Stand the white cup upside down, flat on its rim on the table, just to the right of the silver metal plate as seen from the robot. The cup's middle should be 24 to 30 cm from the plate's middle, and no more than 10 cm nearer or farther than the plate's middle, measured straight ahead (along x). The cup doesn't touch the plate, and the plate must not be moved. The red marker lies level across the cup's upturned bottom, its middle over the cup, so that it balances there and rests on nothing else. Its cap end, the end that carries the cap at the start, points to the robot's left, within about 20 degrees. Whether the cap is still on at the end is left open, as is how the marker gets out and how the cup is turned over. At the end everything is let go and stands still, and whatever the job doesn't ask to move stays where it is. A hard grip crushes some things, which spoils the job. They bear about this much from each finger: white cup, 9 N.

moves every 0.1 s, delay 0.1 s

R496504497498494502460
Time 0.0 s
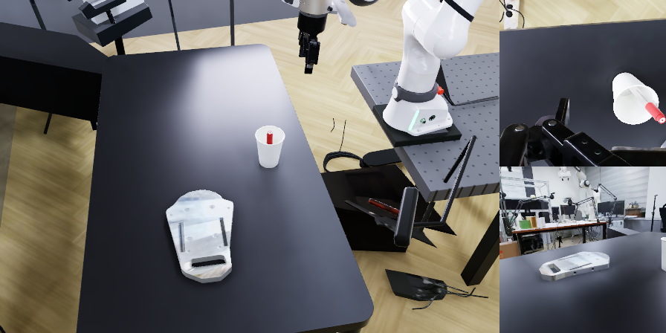C544 R544677531495600498508498400089e660575553

R493507494496488503460
R489512490494481505460
R488515487492477505470
R487517485491475505481
R486517484490474505490
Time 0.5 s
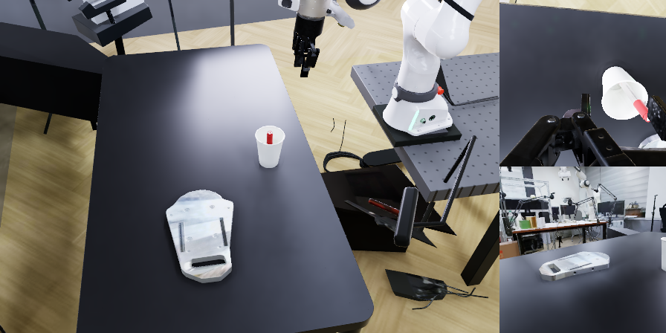C544 R540681529490599491530494405045e656574555

R486517484490474506500
R485517484490474506500
R485517484490474506500
R485517484490474506500
R484517485491473507500
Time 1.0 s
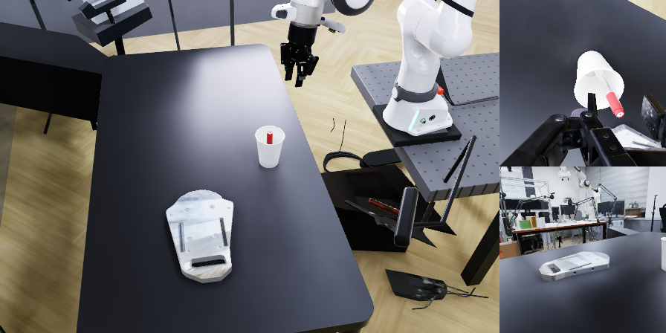C544 R535687523489596476560487421045e647573559

R483516485491473507500
R481514485491474507500
R479513485491474507500
R478514485492474507500
R477514486492474508500
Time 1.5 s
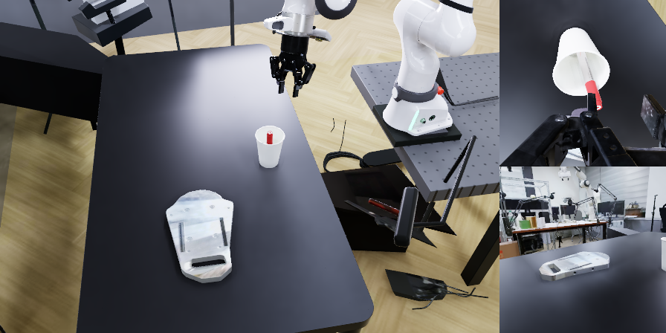C544 R531693518491592462584486447045e636572560

R477515486492474507500
R477515486492473507500
R478514486492473506500
R479513487492475506500
R482510490494480505500
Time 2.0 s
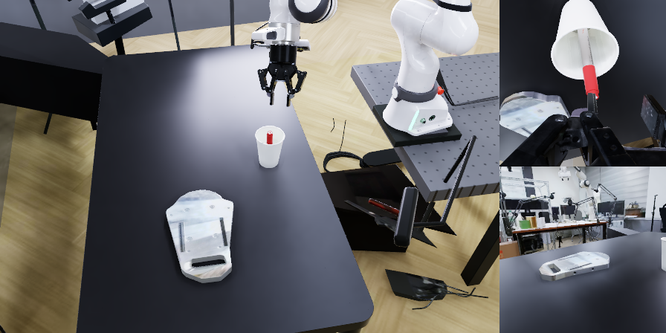C544 R525699513497587451597491478045e623572554

R484508491495483504500
R486506491495486503500
R487504491495487503500
R488503492495488503500
R490502494495491502500
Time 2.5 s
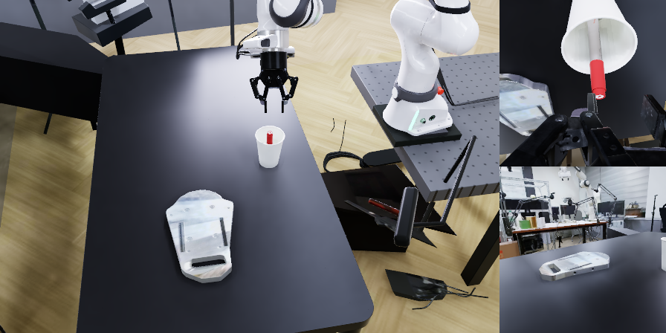C544 R522702510503585448600494497045e614574547

R490502494495491502500
R490502494495490502500
R491501496496492502500
R492500497497495501500
R494498499497497501500
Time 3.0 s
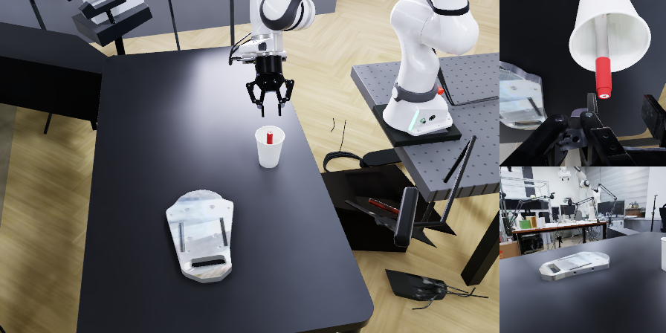C544 R520704509506584446600497506045e610575544

R496497499497498500500
R496496499497499500500
R497495499497499500500
R497496500
R498498500
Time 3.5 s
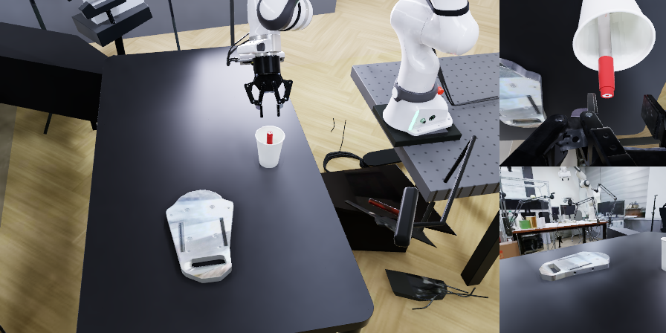C544 R519703508507583445600497508045e609575543

hold
hold
hold
hold
hold
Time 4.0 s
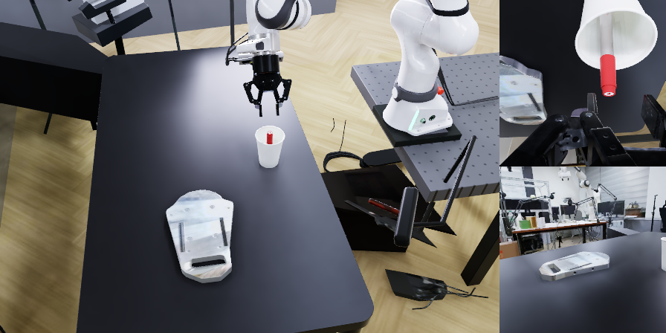C544 R519703509507583444600497508045e608576542

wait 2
R500510493
R501520487
R501529483
R501535482
R499532485
R497526489503500501500
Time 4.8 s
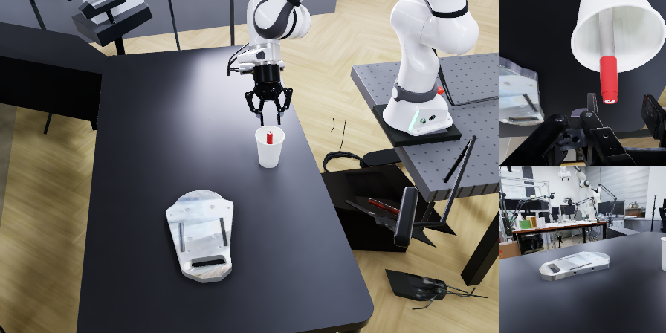C544 R520711503508581442600496509045e604578538

R496520492503501502500
R496515494502501502500
R497510496502501502500
R497506499502501502500
R497504500502501502500
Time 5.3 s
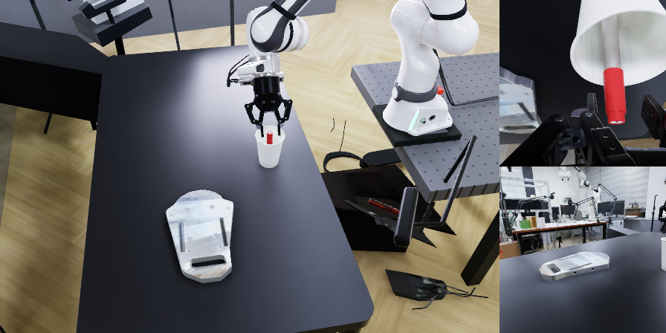C544 R520716500509581442600495509045e601580534

R497503500502501502500
R497503501502501502460
R498503501503501502460
R499503500502500502460
R501503500501500501469
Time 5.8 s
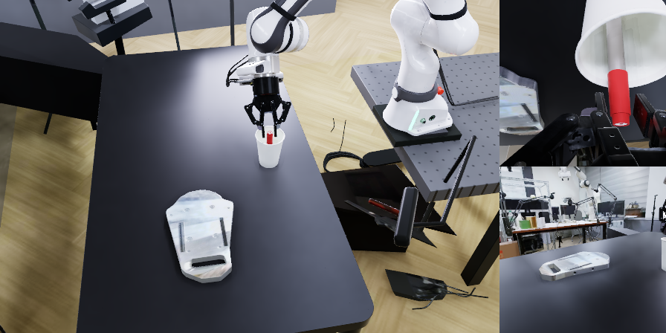C544 R519716500507582443600497508021e601580534

R503484500503500501479
R504465501505499501481
R507443498510498502481
R510424494513498503481
R514416487517497505490
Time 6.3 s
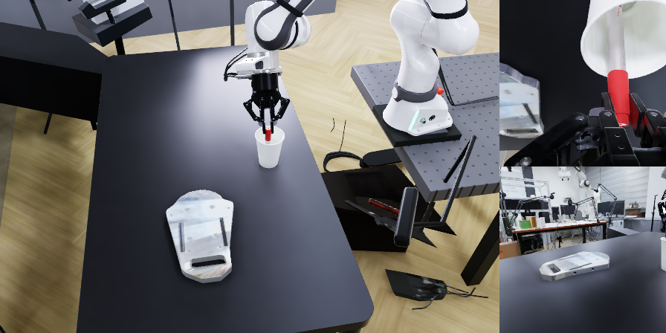C544 R517707500507587452599498511019e607577538

R518418484520497507490
R517439480522497508490
R512461479524497508490
R503489478526497507490
R493509477527497507490
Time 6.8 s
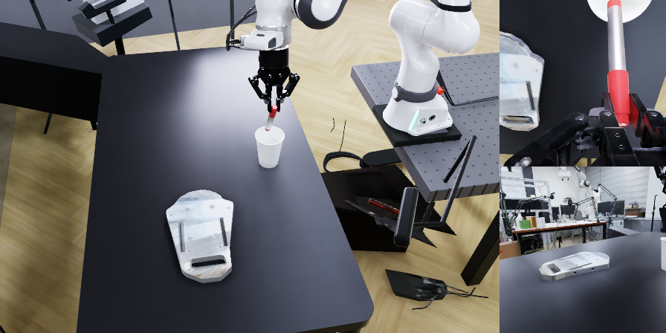C544 R521684490501597478598504519019e620573546

R485519475528497507490
R479525474529497508490
R476529475529497508490
R475531477530497508490
R477536483528498507490
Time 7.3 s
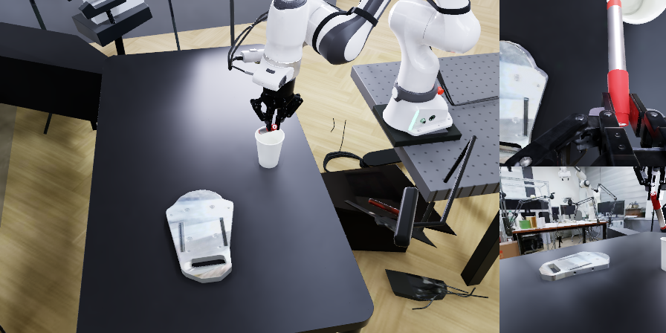C544 R518693478491599509596506529019e614576533

R479539489527498507490
R481536495524499506490
R483537500522500506490
R484537502521500506490
R485538503521500507490
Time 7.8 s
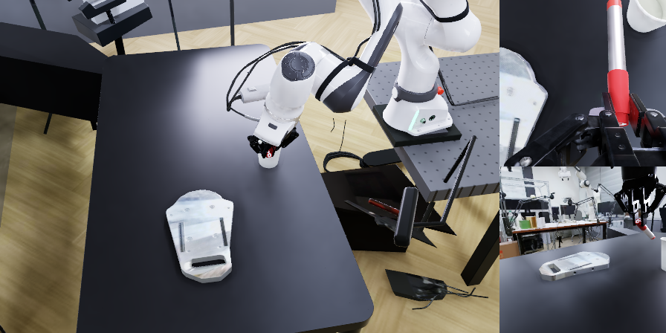C544 R515710472484593532593504535019e605585516

R487527503517500506490
R487528502517500507490
R486529503518500507490
R486534503520500508490
R486526503517500507490
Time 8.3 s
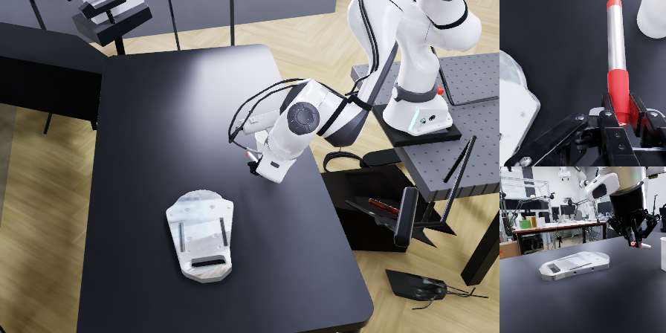C544 R514724471479586547592501539019e600596503

R486527502517500508490
R485525502516500508490
R484522503516500508490
R485516503514500508490
R485512504512500508490
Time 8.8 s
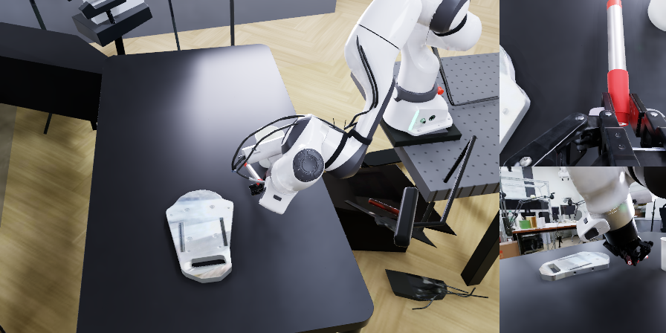C544 R514739469475577558591498542019e597608493

R486508505510500507490
R486504506508501507490
R487500507507501506490
R488498507507502506490
R488497507506502506490
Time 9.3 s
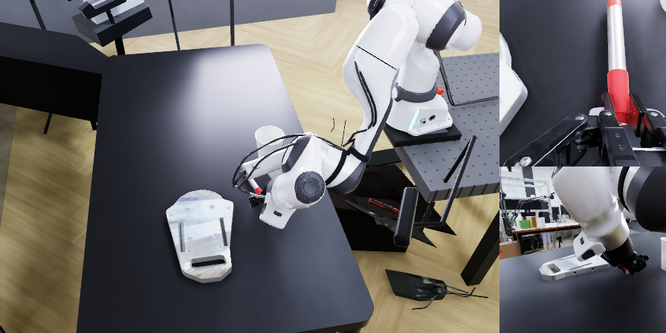C544 R513744469473575561590497543019e596614489

R489498507505502506490
R490500507505501505490
R490501507505501505490
R491500507505501505490
R491498507504501505490
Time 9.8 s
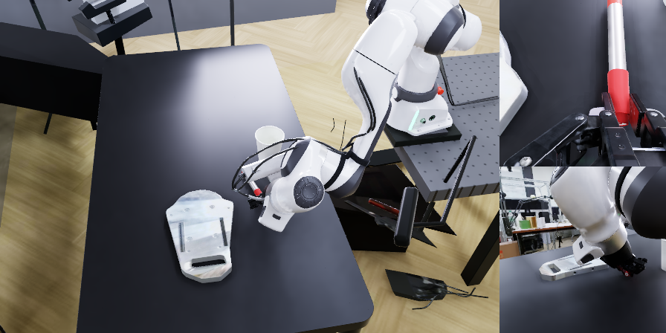C544 R512746469473574562591497542019e595616488

R491496507504501505490
R491495507504501505490
R491495507504501505490
R491495507504501505490
R492495506504501504490
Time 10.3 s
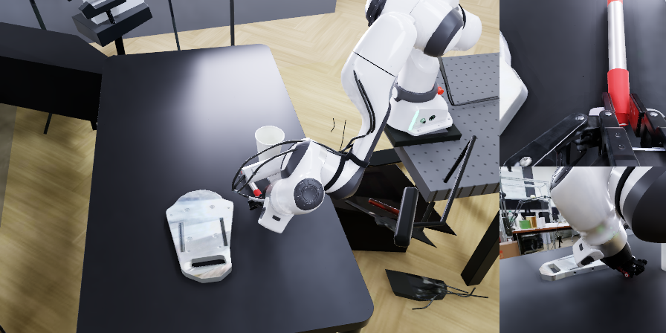C544 R512746469472573563591498542019e595617488

R494495505503501503490
R495495505502501502490
R496495504
R498496502
R499497501
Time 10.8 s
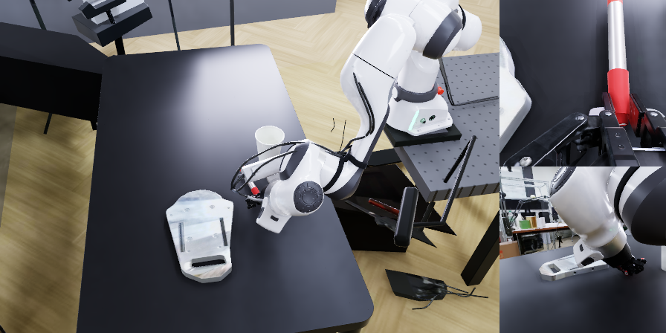C544 R510745470471571564591500542019e595618488

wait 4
R501501500
R501504500
R501504500
R501504500
R501503500500500500519
R501503500500500500519
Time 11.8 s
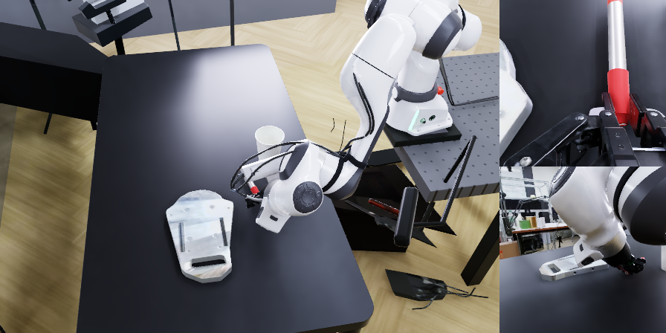C544 R510745471471570565591500541019e595618488

R500502499500500500519
R500502499500500500511
R501487498
R501472497
R509463507504501502540
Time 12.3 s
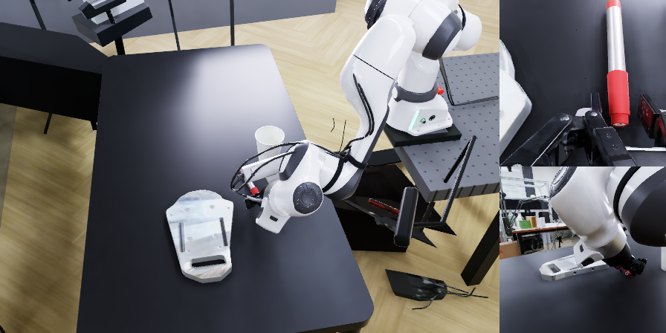C544 R510745470471570565591500541038e596617488

R518458518509502503540
R528465530513503505540
R533475538514504505537
R532484537513503505528
R528488535511503504518
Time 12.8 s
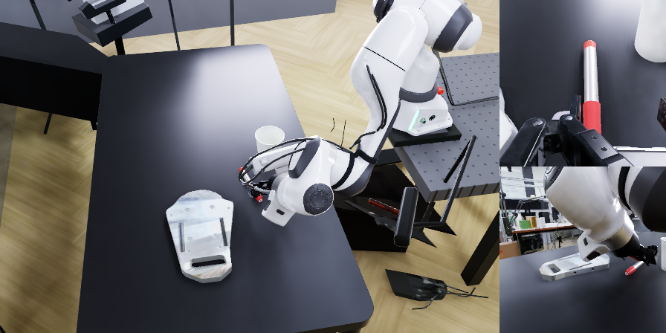C544 R516735478469558576593500538080e600614487

R523489531510503504509
R519489527508503503500
R516489523506502502500
R514490520505501502500
R511491515503501501500
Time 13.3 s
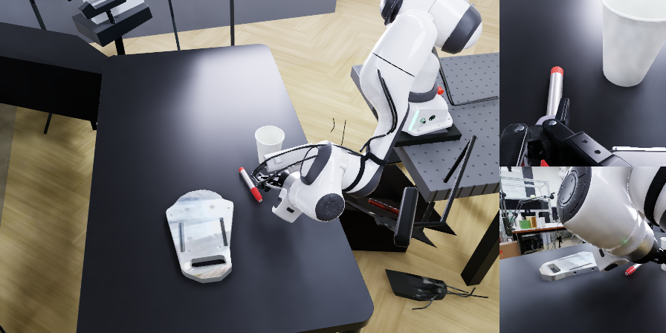C544 R522733486469547582594500535089e603614486

R510491514503501501500
R510491513503501501500
R510491513503501501500
R511492513503501500500
R511493513503501500500
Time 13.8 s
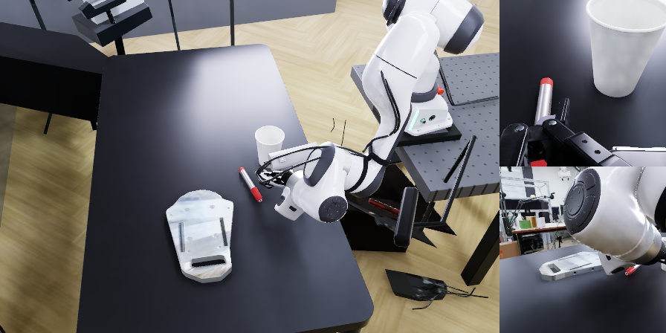C544 R524732489469543585594500534089e604613485

R509493510
R507494508
R505494507
R504494506
R504494506
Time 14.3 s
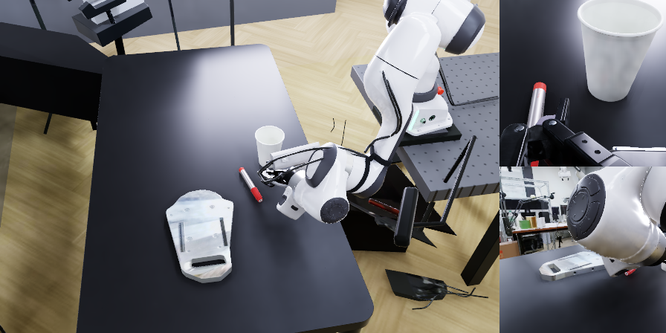C544 R525732490470542586594500533089e605613485

R505495505
R504495503
R503496501
R501498500
hold
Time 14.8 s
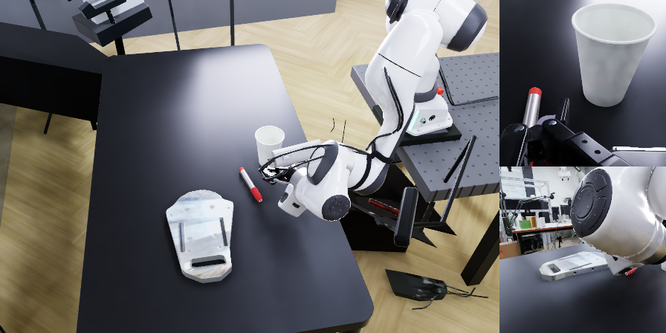C544 R526730491470542586594500533089e605612486

hold
R499502500
R499502500
R499502499
R499502499
R499502499
R499502499
R499502499
R499502499
R499502499
R499502499
R499502499
R499502499
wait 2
R495507512
R490513524
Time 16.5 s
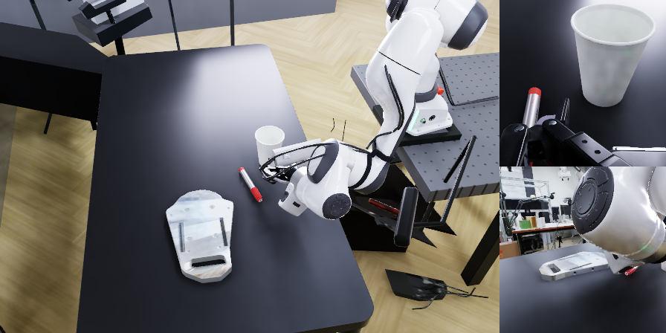C544 R526730491470542586594500534089e605612486

R486519536
R484522544
R485522545
R486521544
R490517535
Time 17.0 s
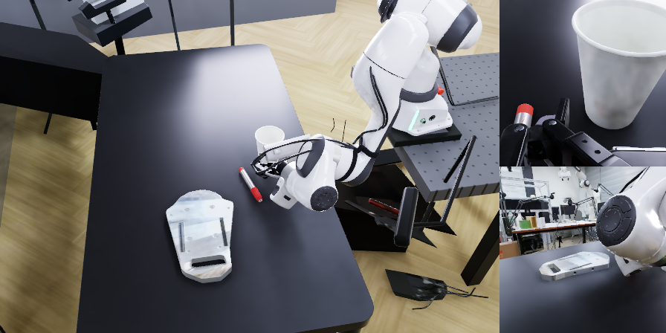C544 R520738506470542586594498534089e601613487

R492513527
R495509519
R496506515
R497503510
R498501506
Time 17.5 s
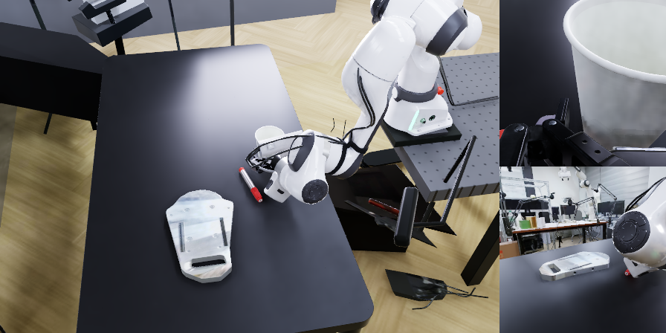C544 R518742514470542586594498534089e597615488

R499500503
R500500502
R500500502500500501483
R500500502500500501483
R500487501495500499487
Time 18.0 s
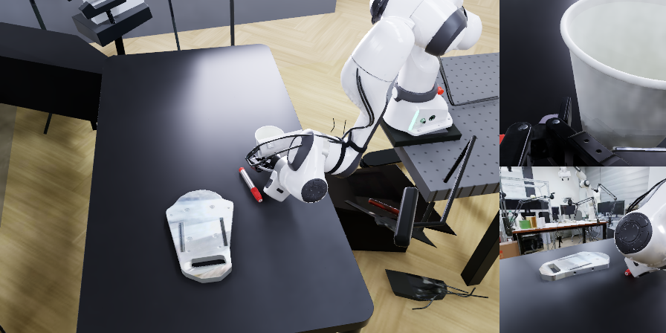C544 R518742515470542586594499534073e597613489

R501475499491500497500
R502471497485500495500
R505470496480500492500
R507477496476500489500
R509482497475500488500
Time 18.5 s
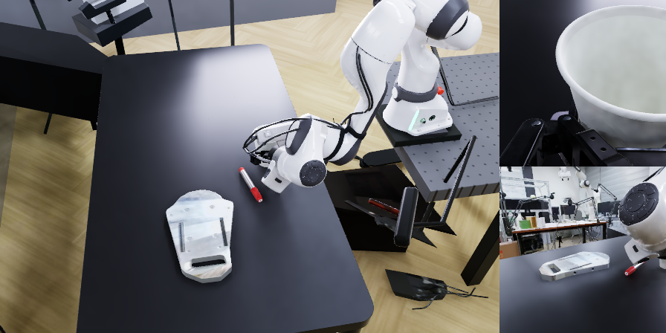C544 R516737513471556577594502533072e597605496

R511487498474500488500
R513491496474500487500
R515493493474500487500
R515494491474500487500
R514495490474500487500
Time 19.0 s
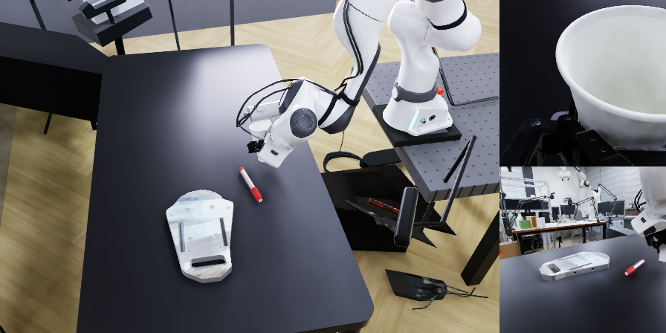C544 R516736513479580555594502533072e596592511

R513495490474499488500
R511496490473499488500
R510497490474499489500
R509498491474499489500
R508499491474498490500
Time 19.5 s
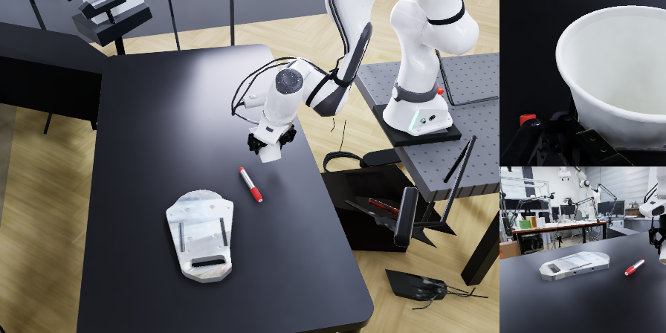C544 R518738510491596526595501531072e593587524

R507500490474498490500
R506500491474498491500
R505499491474498491500
R504499491474498492500
R503501490476498493500
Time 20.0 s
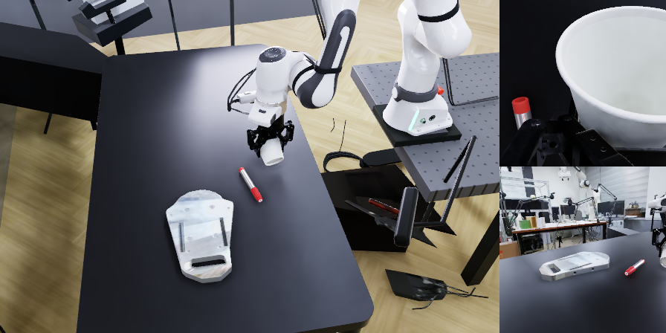C544 R520740508503600494595499531072e589587536

R502505490478497494500
R502511489483497495500
R502516488486497495500
R500512486490498496500
R497507485493498498500
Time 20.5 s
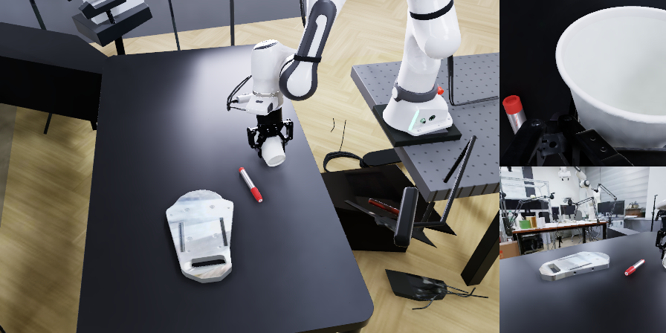C544 R522744509508597477595500531072e584589545

R495502486494498499500
R495498487495498499500
R495497488496498500512
R495497489496499500512
R496495494502499501509
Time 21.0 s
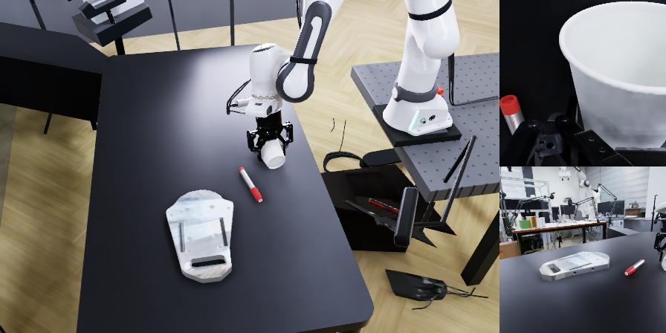C544 R521744507508596474595501532084e583590545

R497492499509499503500
R498489505517499505500
R498484508523500507500
R498480509526501510500
R498477509527501511500
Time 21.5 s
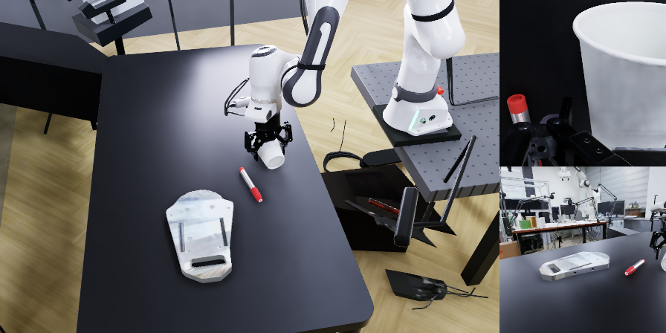C544 R519743508504600491594499534084e585589538

R501479510527501512500
R503481511526502511500
R504484513526502510500
R503486513526502510500
R500487512527502511500
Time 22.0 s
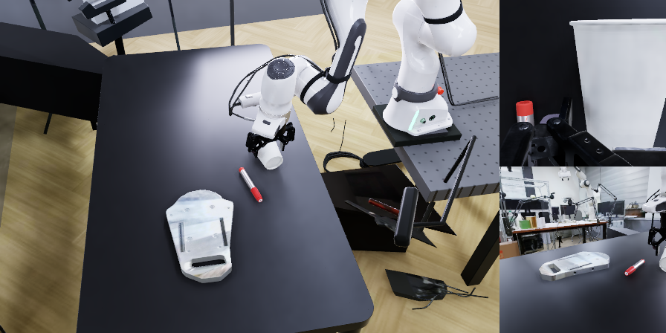C544 R520739510492597524594499535084e593588524

R496488510527502512500
R494491509527502512500
R492493508526501512500
R490495508522501511500
R489496507518500510500
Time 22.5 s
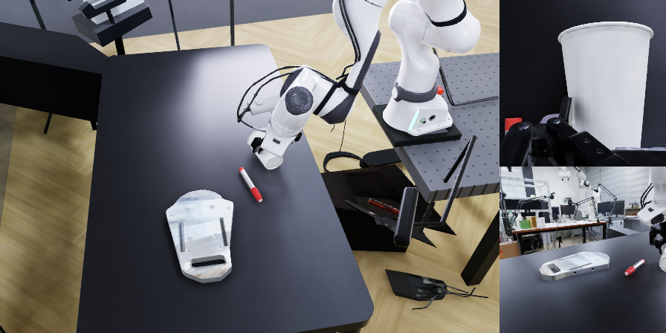C544 R521736512484584552594497534084e597590514

R488496507512500508500
R489495506508500507500
R490493506505500506500
R491492505504500505500
R493492504504500505500
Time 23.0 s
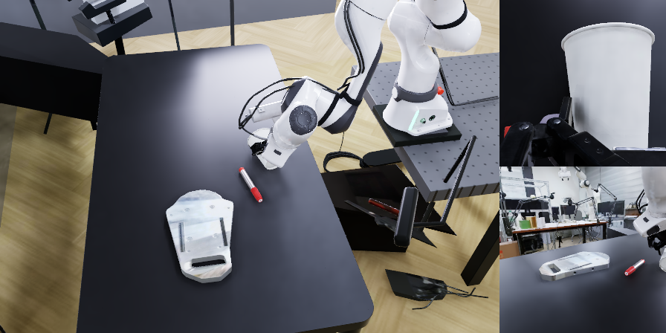C544 R520737513482579559594497533084e597593509

R494493503503500505500
R496495502502500504500
R498497501
hold
hold
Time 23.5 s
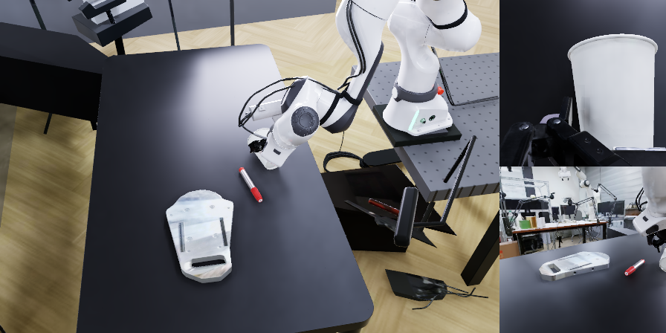C544 R518735513478576561594500533084e598593509

hold
hold
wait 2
R500501501500497499486
R499501501500494499486
R499504501500494499489
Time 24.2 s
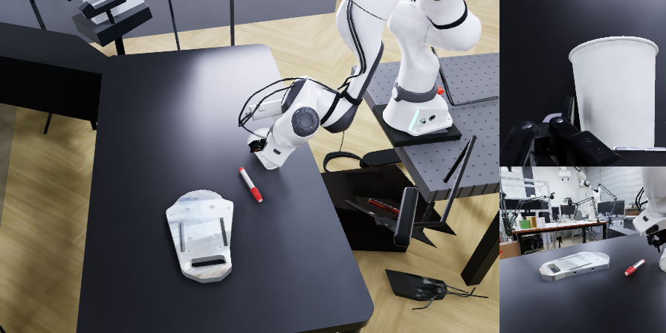C544 R518735514477576561594500535071e598593508

R501507500499496499500
R502510499498497499500
R501511498498498499500
R501512498
R501512497
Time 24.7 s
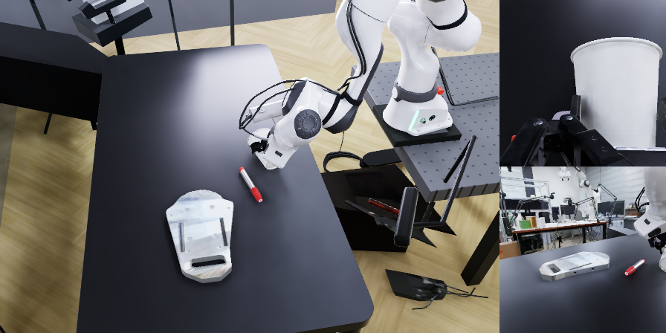C544 R518737514476575562593499538070e598593508

R500513497
R500513496497499500500
R500516496497499500500
R500518496497499500500
R500520496497499500500
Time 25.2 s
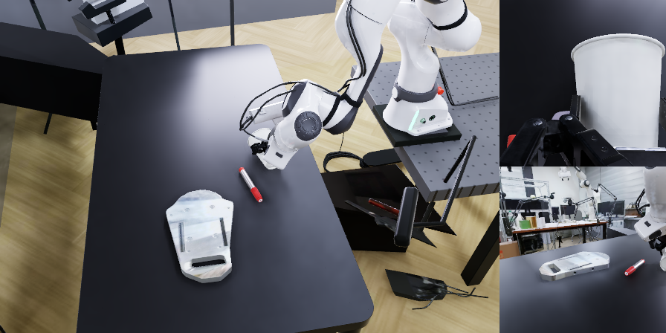C544 R518737515475575562593499538070e597594507

R500500500500500500500
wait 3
R499488500499500500500
R498475499497501500500
R491471498490502498500
R485470496482503497500
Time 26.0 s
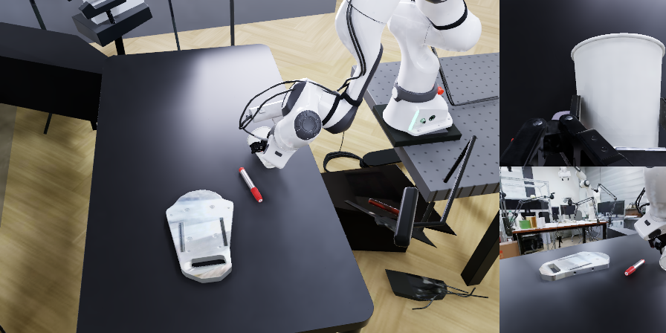C544 R516734514475575561593501537070e597592510

R482474496475505495500
R480479496471505494500
R482482496469505494500
R483484493469504494500
R484484490469504495500
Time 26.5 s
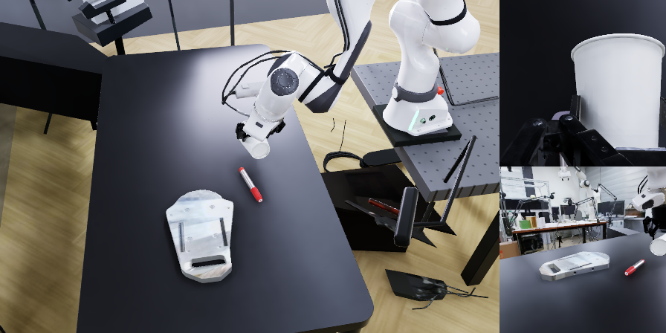C544 R506727515483591538596507528070e596587521

R483484488469504495500
R481484488470504496500
R478485489470503497500
R475486490471503498500
R472487490471504499500
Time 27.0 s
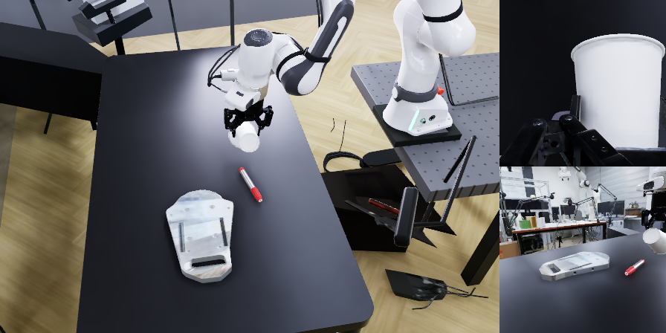C544 R500724512491600504598508517070e593585533

R470490491471504500500
R468493491471504500500
R467498492472505499500
R467503492472505498500
R466506491472505498500
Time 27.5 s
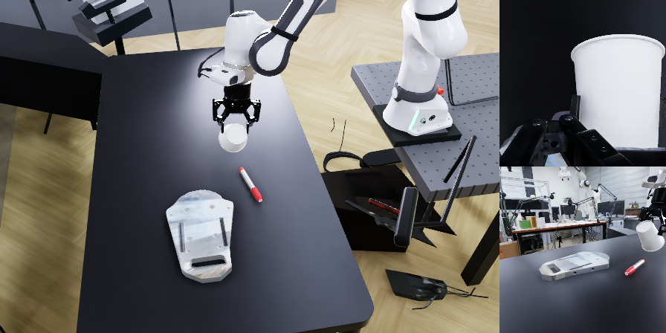C544 R491722511493595471599509506070e587587543

R464507490471505498500
R463508491470505499500
R462508491470505499500
R461508492470505499500
R460507493470506500500
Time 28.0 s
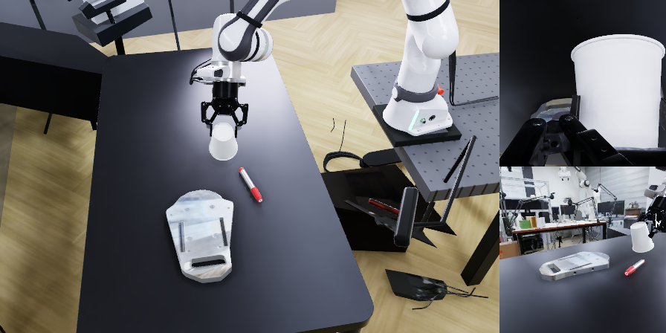C544 R483726509495581441600504496070e576596553

R460507493471506500500
R461506494472507501500
R468503495479505502500
R474505496485504503500
R479505496489503503500
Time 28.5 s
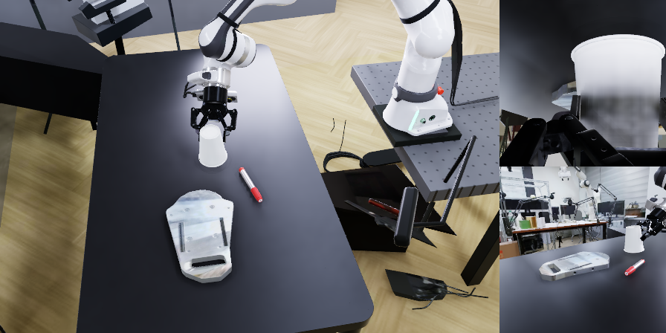C544 R475730507493562422599498490070e568608562

R482505496492503503500
R485502497493502503500
R487502499495502504500
R488502501495502504500
R489503502496502504500
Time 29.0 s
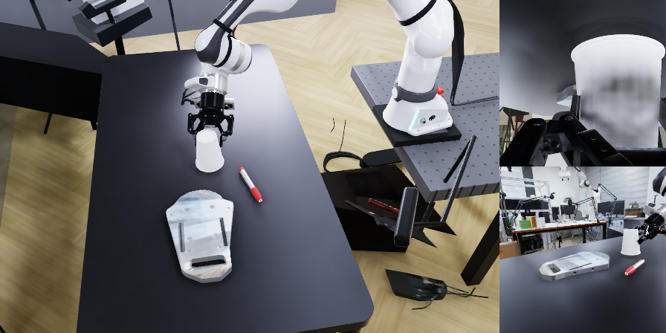C544 R473733506493559420599497490070e565613564

R489504502496502504500
R489503502496503504500
R489500502496503504500
R489498503497503504500
R489496503497503504500
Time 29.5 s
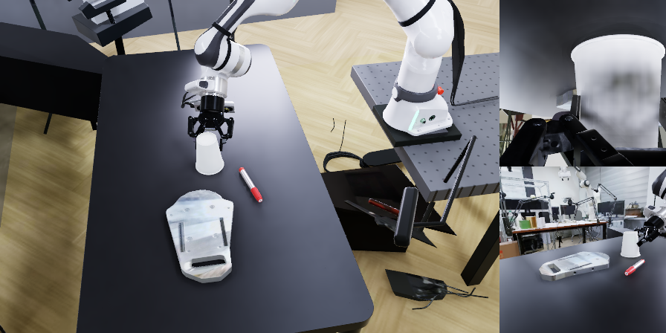C544 R473736506494558419599497490070e564615564

R489495503497502504500
R490496503497502504500
R491497503498502503500
R494499502498502502500
R497500501
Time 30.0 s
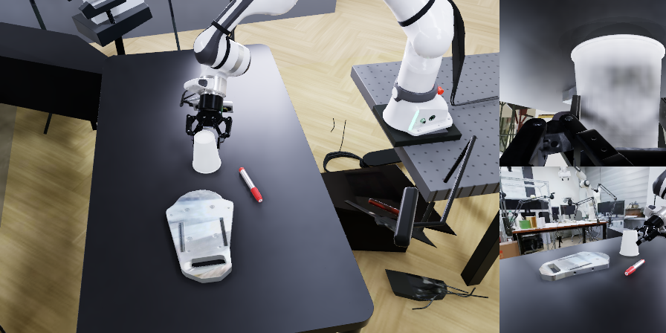C544 R471734506490556418599500488070e564616565

hold
hold
hold
hold
hold
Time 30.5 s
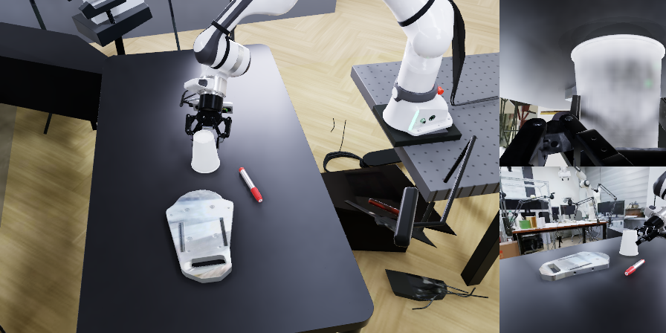C544 R470734506490555417599500488070e563616566

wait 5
R501503500
R501506500
R501505499
R501505499
R501503499500499500517
R500502499500499500517
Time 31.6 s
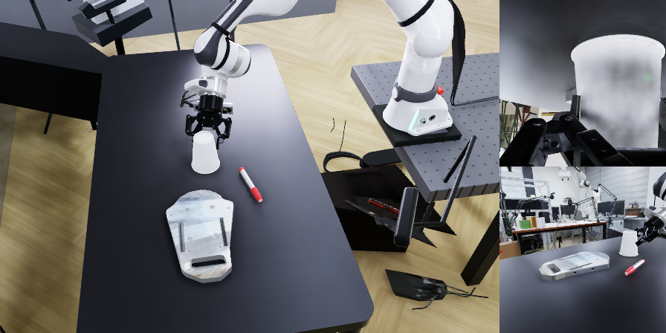C544 R470735506489556418599500487073e563616566

R501495513504498501514
R503488526508496501500
R504487528508495501500
R508477541512493501500
R513469551515491501500
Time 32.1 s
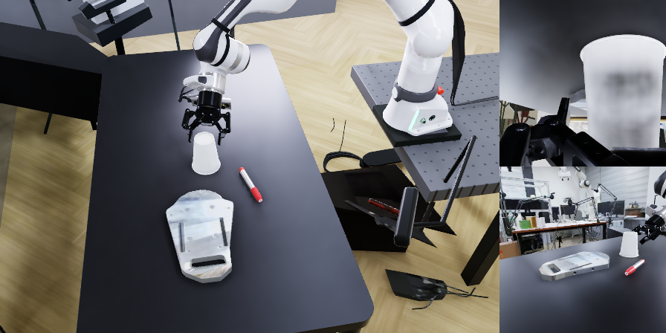C544 R469733513489560421599504490087e565613565

R523462539519489500500
R531457523522488499500
R541457496524488499500
R547458476526488499500
R549461468527489500500
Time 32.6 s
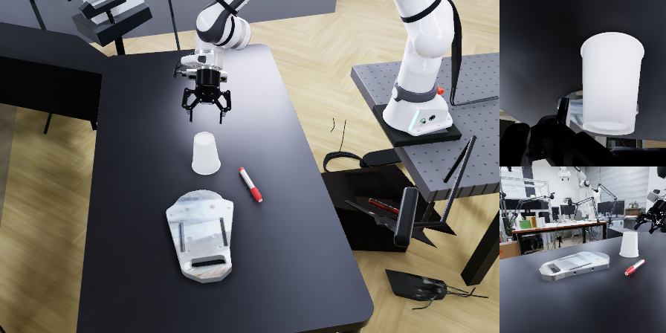C544 R473720518496576436599509505087e573601560

R549464468528489501500
R548472473527490501500
R546480477526491502500
R537489489520495501500
R533503491518496501460
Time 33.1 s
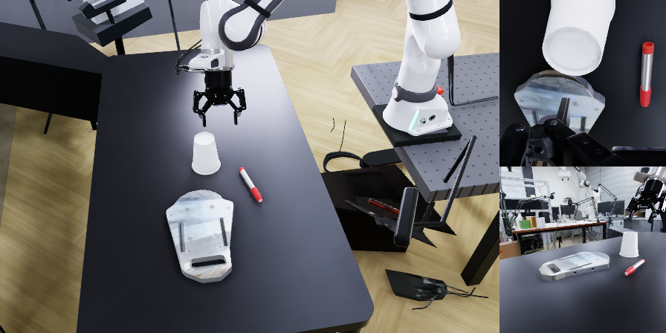C544 R486710500502592460597508523087e584589546

R531514492517496502460
R529519491517495502460
R529524487517495502469
R528526485516495502479
R525528485516496502489
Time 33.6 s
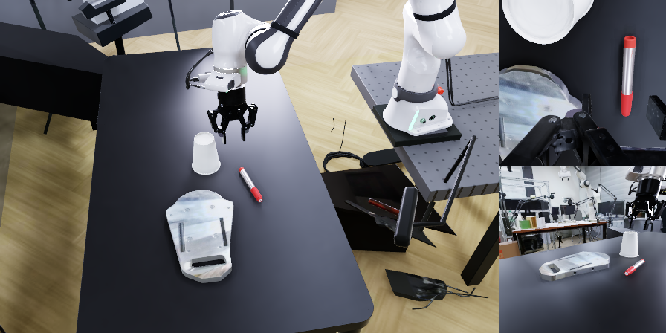C544 R496717490502598479594505534043e587588538

R521529487515496502500
R517528489513497502500
R513524493511498502500
R510520497509499502500
R507516500508499502500
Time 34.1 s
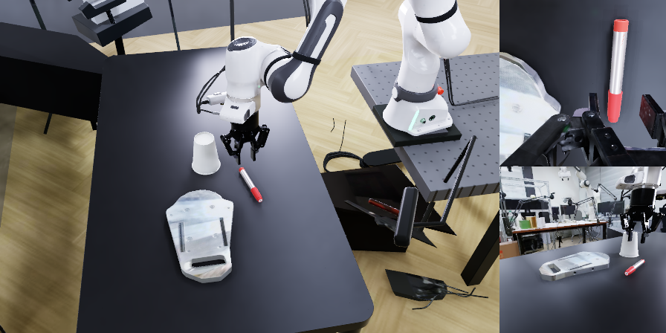C544 R503726483501600491592502539042e586590531

R504510504507500501500
R504508504506500501500
R502507504506500501500
R502507503506500502500
R502508502506500502500
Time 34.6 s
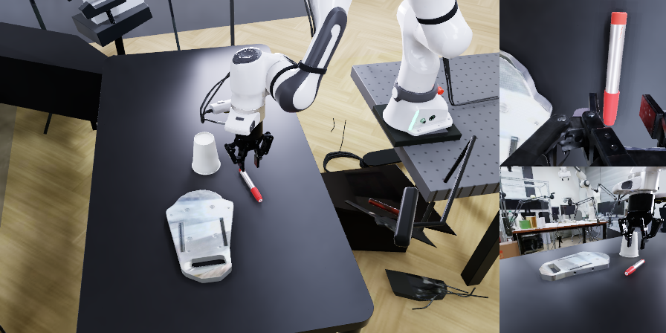C544 R505729481501600495591501541042e586591528

R502508502506500502500
R502508502505501501500
R500506504505501501500
R498504506504501501500
R496502507504501501500
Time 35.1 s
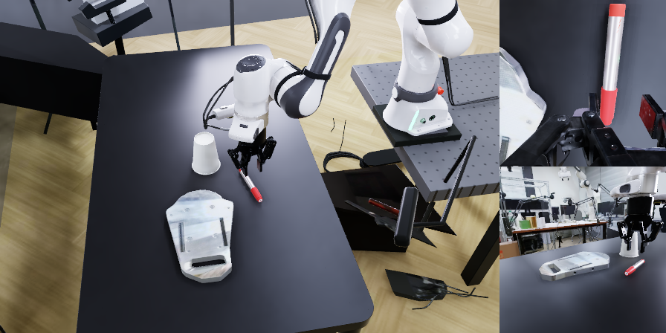C544 R506731480501600497591500542042e586592527

R496501507503501501500
R496501507503502501500
R496501507503502501500
R497501505503501501500
R499501503
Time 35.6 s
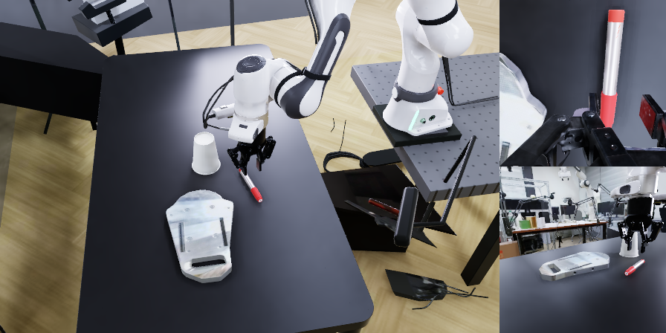C544 R505731481500600499591500541042e585592527

hold
hold
hold
hold
hold
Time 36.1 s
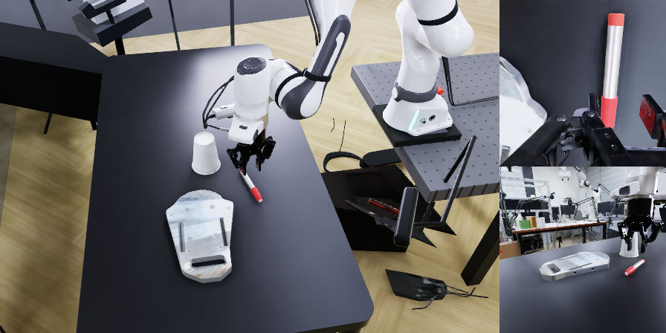C544 R505731481499600500591500541042e585593526

R500512502
R500524503
R499534503
R497540502
R496535500
R496527499
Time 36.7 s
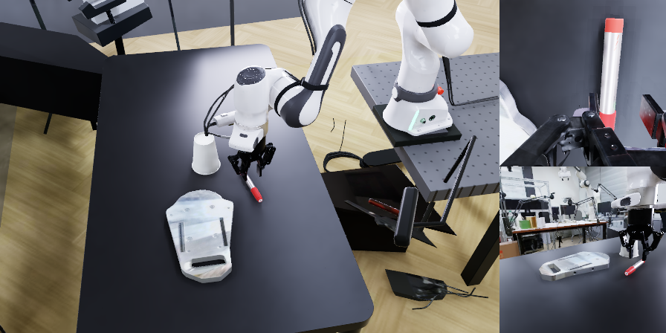C544 R506742483501600502591498541042e581596525

R495519498
R495514498
R496508498
R497504498
R497502498
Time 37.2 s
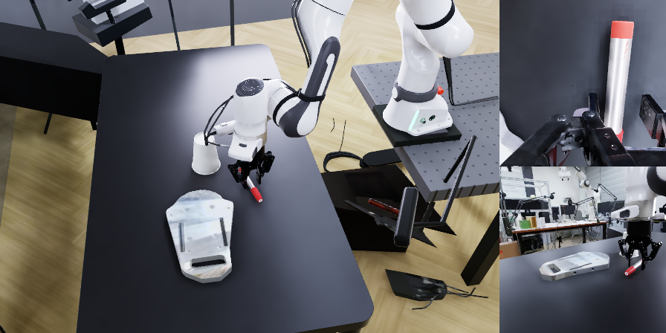C544 R506747483501600501591498541042e578600523

R497500498
R498500498499501502460
R499500499499501501460
R500501500499501501462
R501501500499500500472
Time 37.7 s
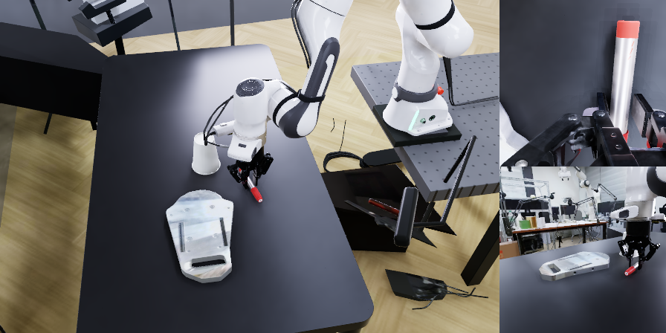C544 R505747482500600501591500541018e578600523

R499483502499501500482
R497465504500501500484
R489444509500503500484
R484427515500505499484
R480418520500507498490
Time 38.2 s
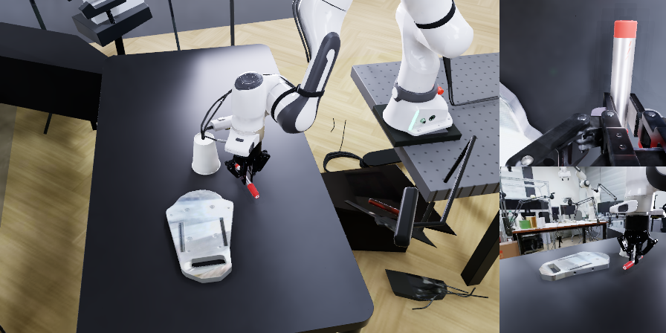C544 R500738483497600500592502539016e580597526

R479416523500508497490
R473427526499509497490
R467438528499510497490
R465459527498510496490
R465476525498509496490
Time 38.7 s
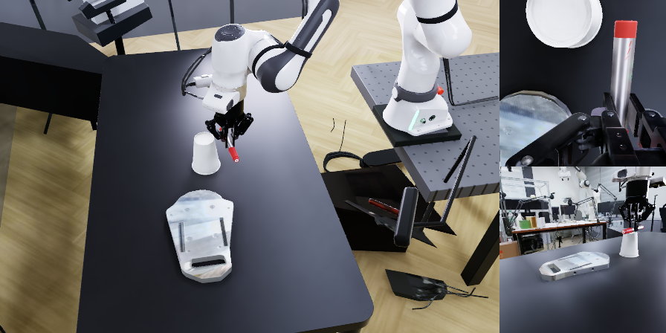C544 R486712495496600502596503529016e585590532

R465488522498508496490
R475496512498506496490
R475502510497505495490
R476504508497505495490
R475504508497505496490
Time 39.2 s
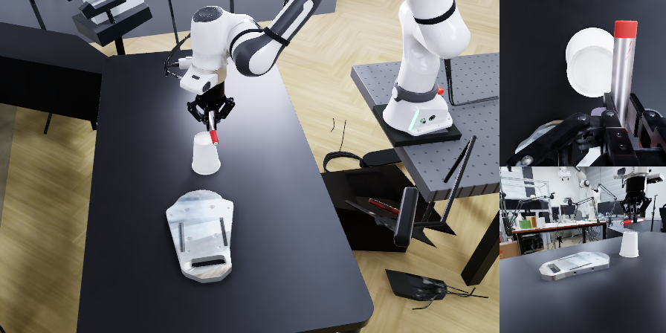C544 R474710505496600503598503520016e580594534

R481509505497503496490
R489512500497502496490
R495514497497501496490
R499510495497501496490
R500508494497500497490
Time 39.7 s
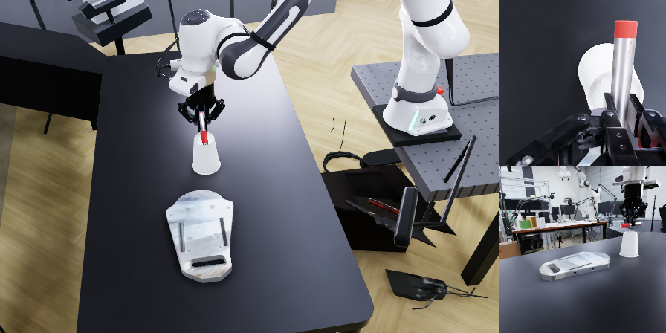C544 R470715507498600503598502518016e576598534

R500506494497500498490
R500506494497500498490
R500507494496500498490
R499508494496500498490
R499506494496500499490
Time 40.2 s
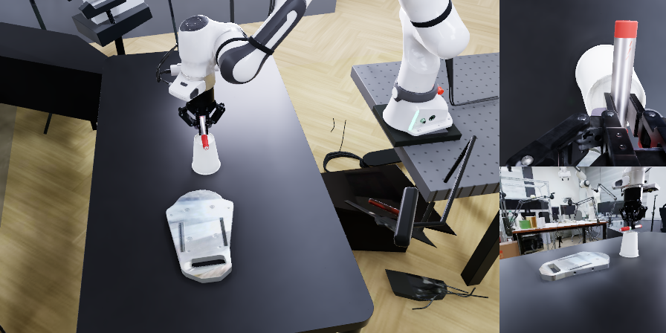C544 R470718507499600504598500518016e575600534

R498503494496500499490
R498500494496500499490
R499499494496500499490
R499498494496500499490
R499498494496500499490
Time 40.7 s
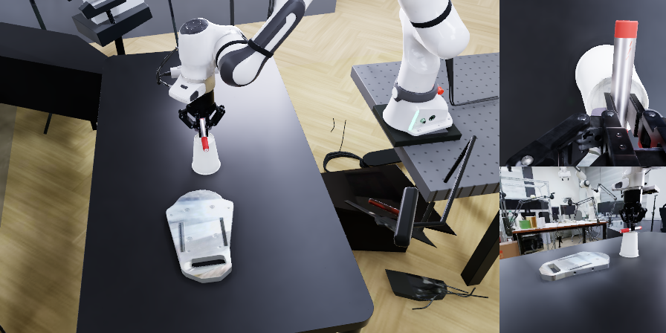C544 R470719507499600503599501517016e574600534

R499499495497500499490
R499499497
hold
hold
hold
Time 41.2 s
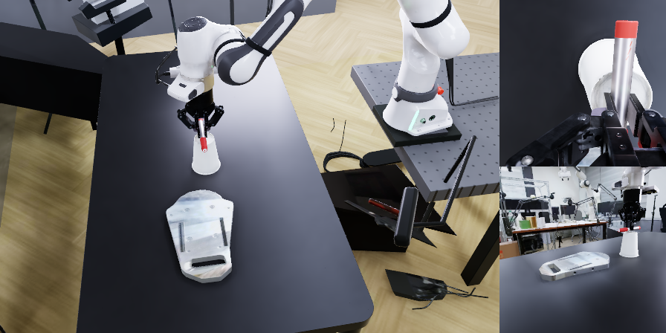C544 R469718506499600500599501517016e574600534

R502500500
R502500500
R502499500
R502499500
R502499500
hold
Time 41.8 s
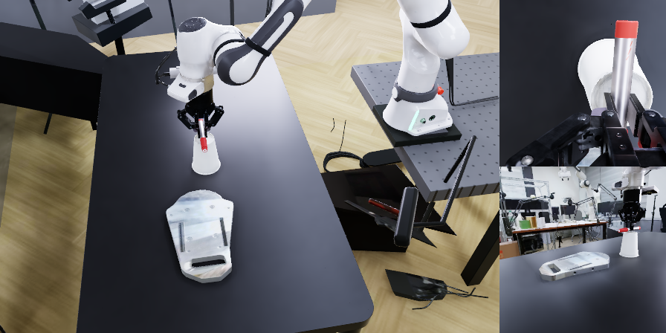C544 R470719506500600500599500517016e574601534

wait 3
R501501501
R501503501
R502504501
R503506502
R503505501
R502505501
R502504501
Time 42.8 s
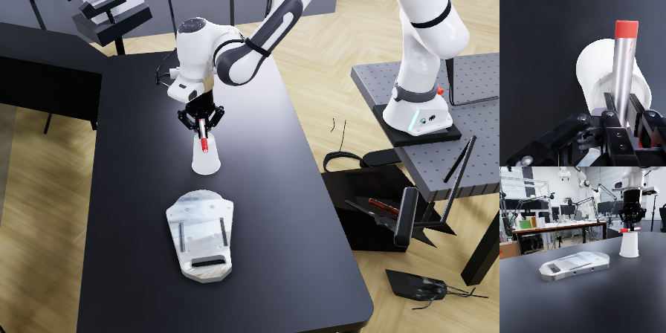C544 R470719506500600500599500517016e574601534

R502503501
R501502501500500501520
R501502501500500501520
R501502501500500501520
R501502501500500501511
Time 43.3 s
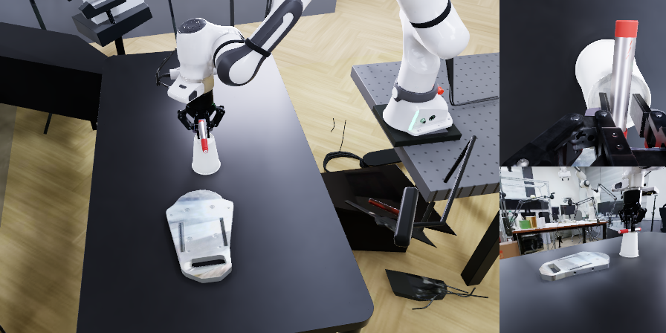C544 R470720506501600500599499517035e574601534

R501488500500500501540
R500474500500500501540
R500459500500500501540
R501448501500500500539
R504443502501500499530
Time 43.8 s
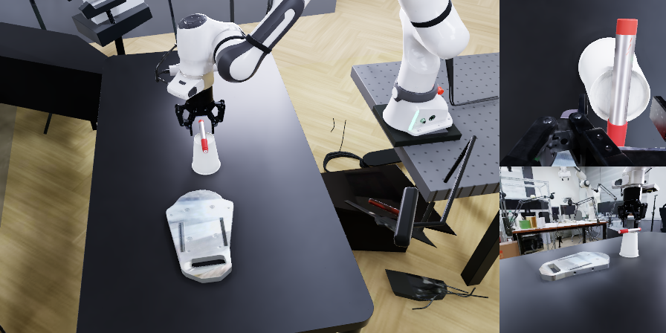C544 R469713506499600500599501517068e576598535

R504442502501500499520
R504451502501500499511
R504460502
R504475502
R503487502
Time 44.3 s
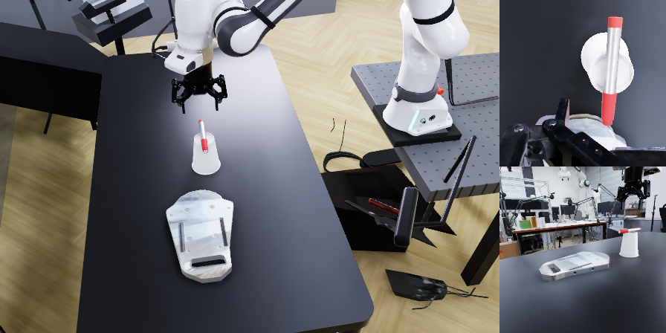C544 R470697506498600500598502517089e581593536

R503493502
R502496502
R502496502
R502496502
R501495501
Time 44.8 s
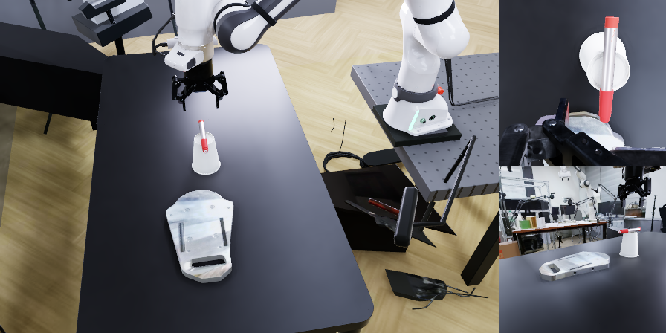C544 R470696506499600500599501517089e581592536

R500496501
R499497501
hold
hold
hold
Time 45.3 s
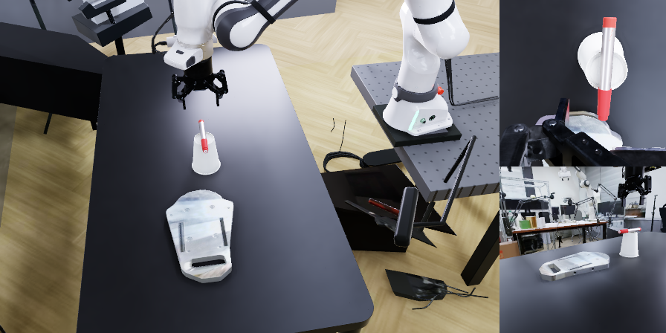C544 R470695506500600500599500517089e581592536

hold
hold
hold
hold
hold
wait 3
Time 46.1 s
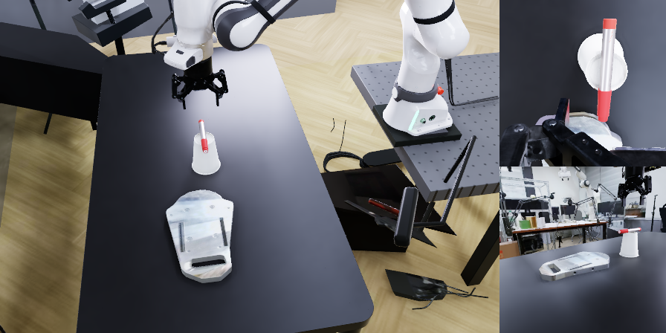C544 R470695506500600500598500517089e581592536

hold
hold
hold
hold
hold
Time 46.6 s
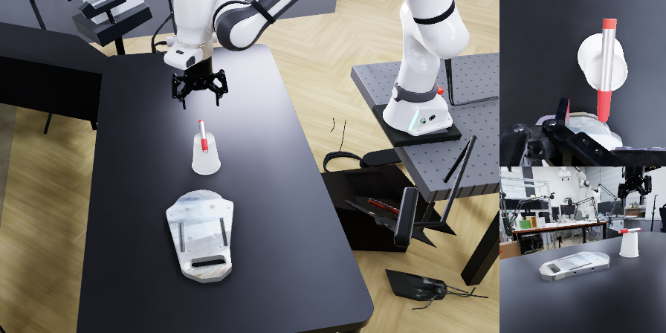C544 R470695506500600500598500517089e581592536

done
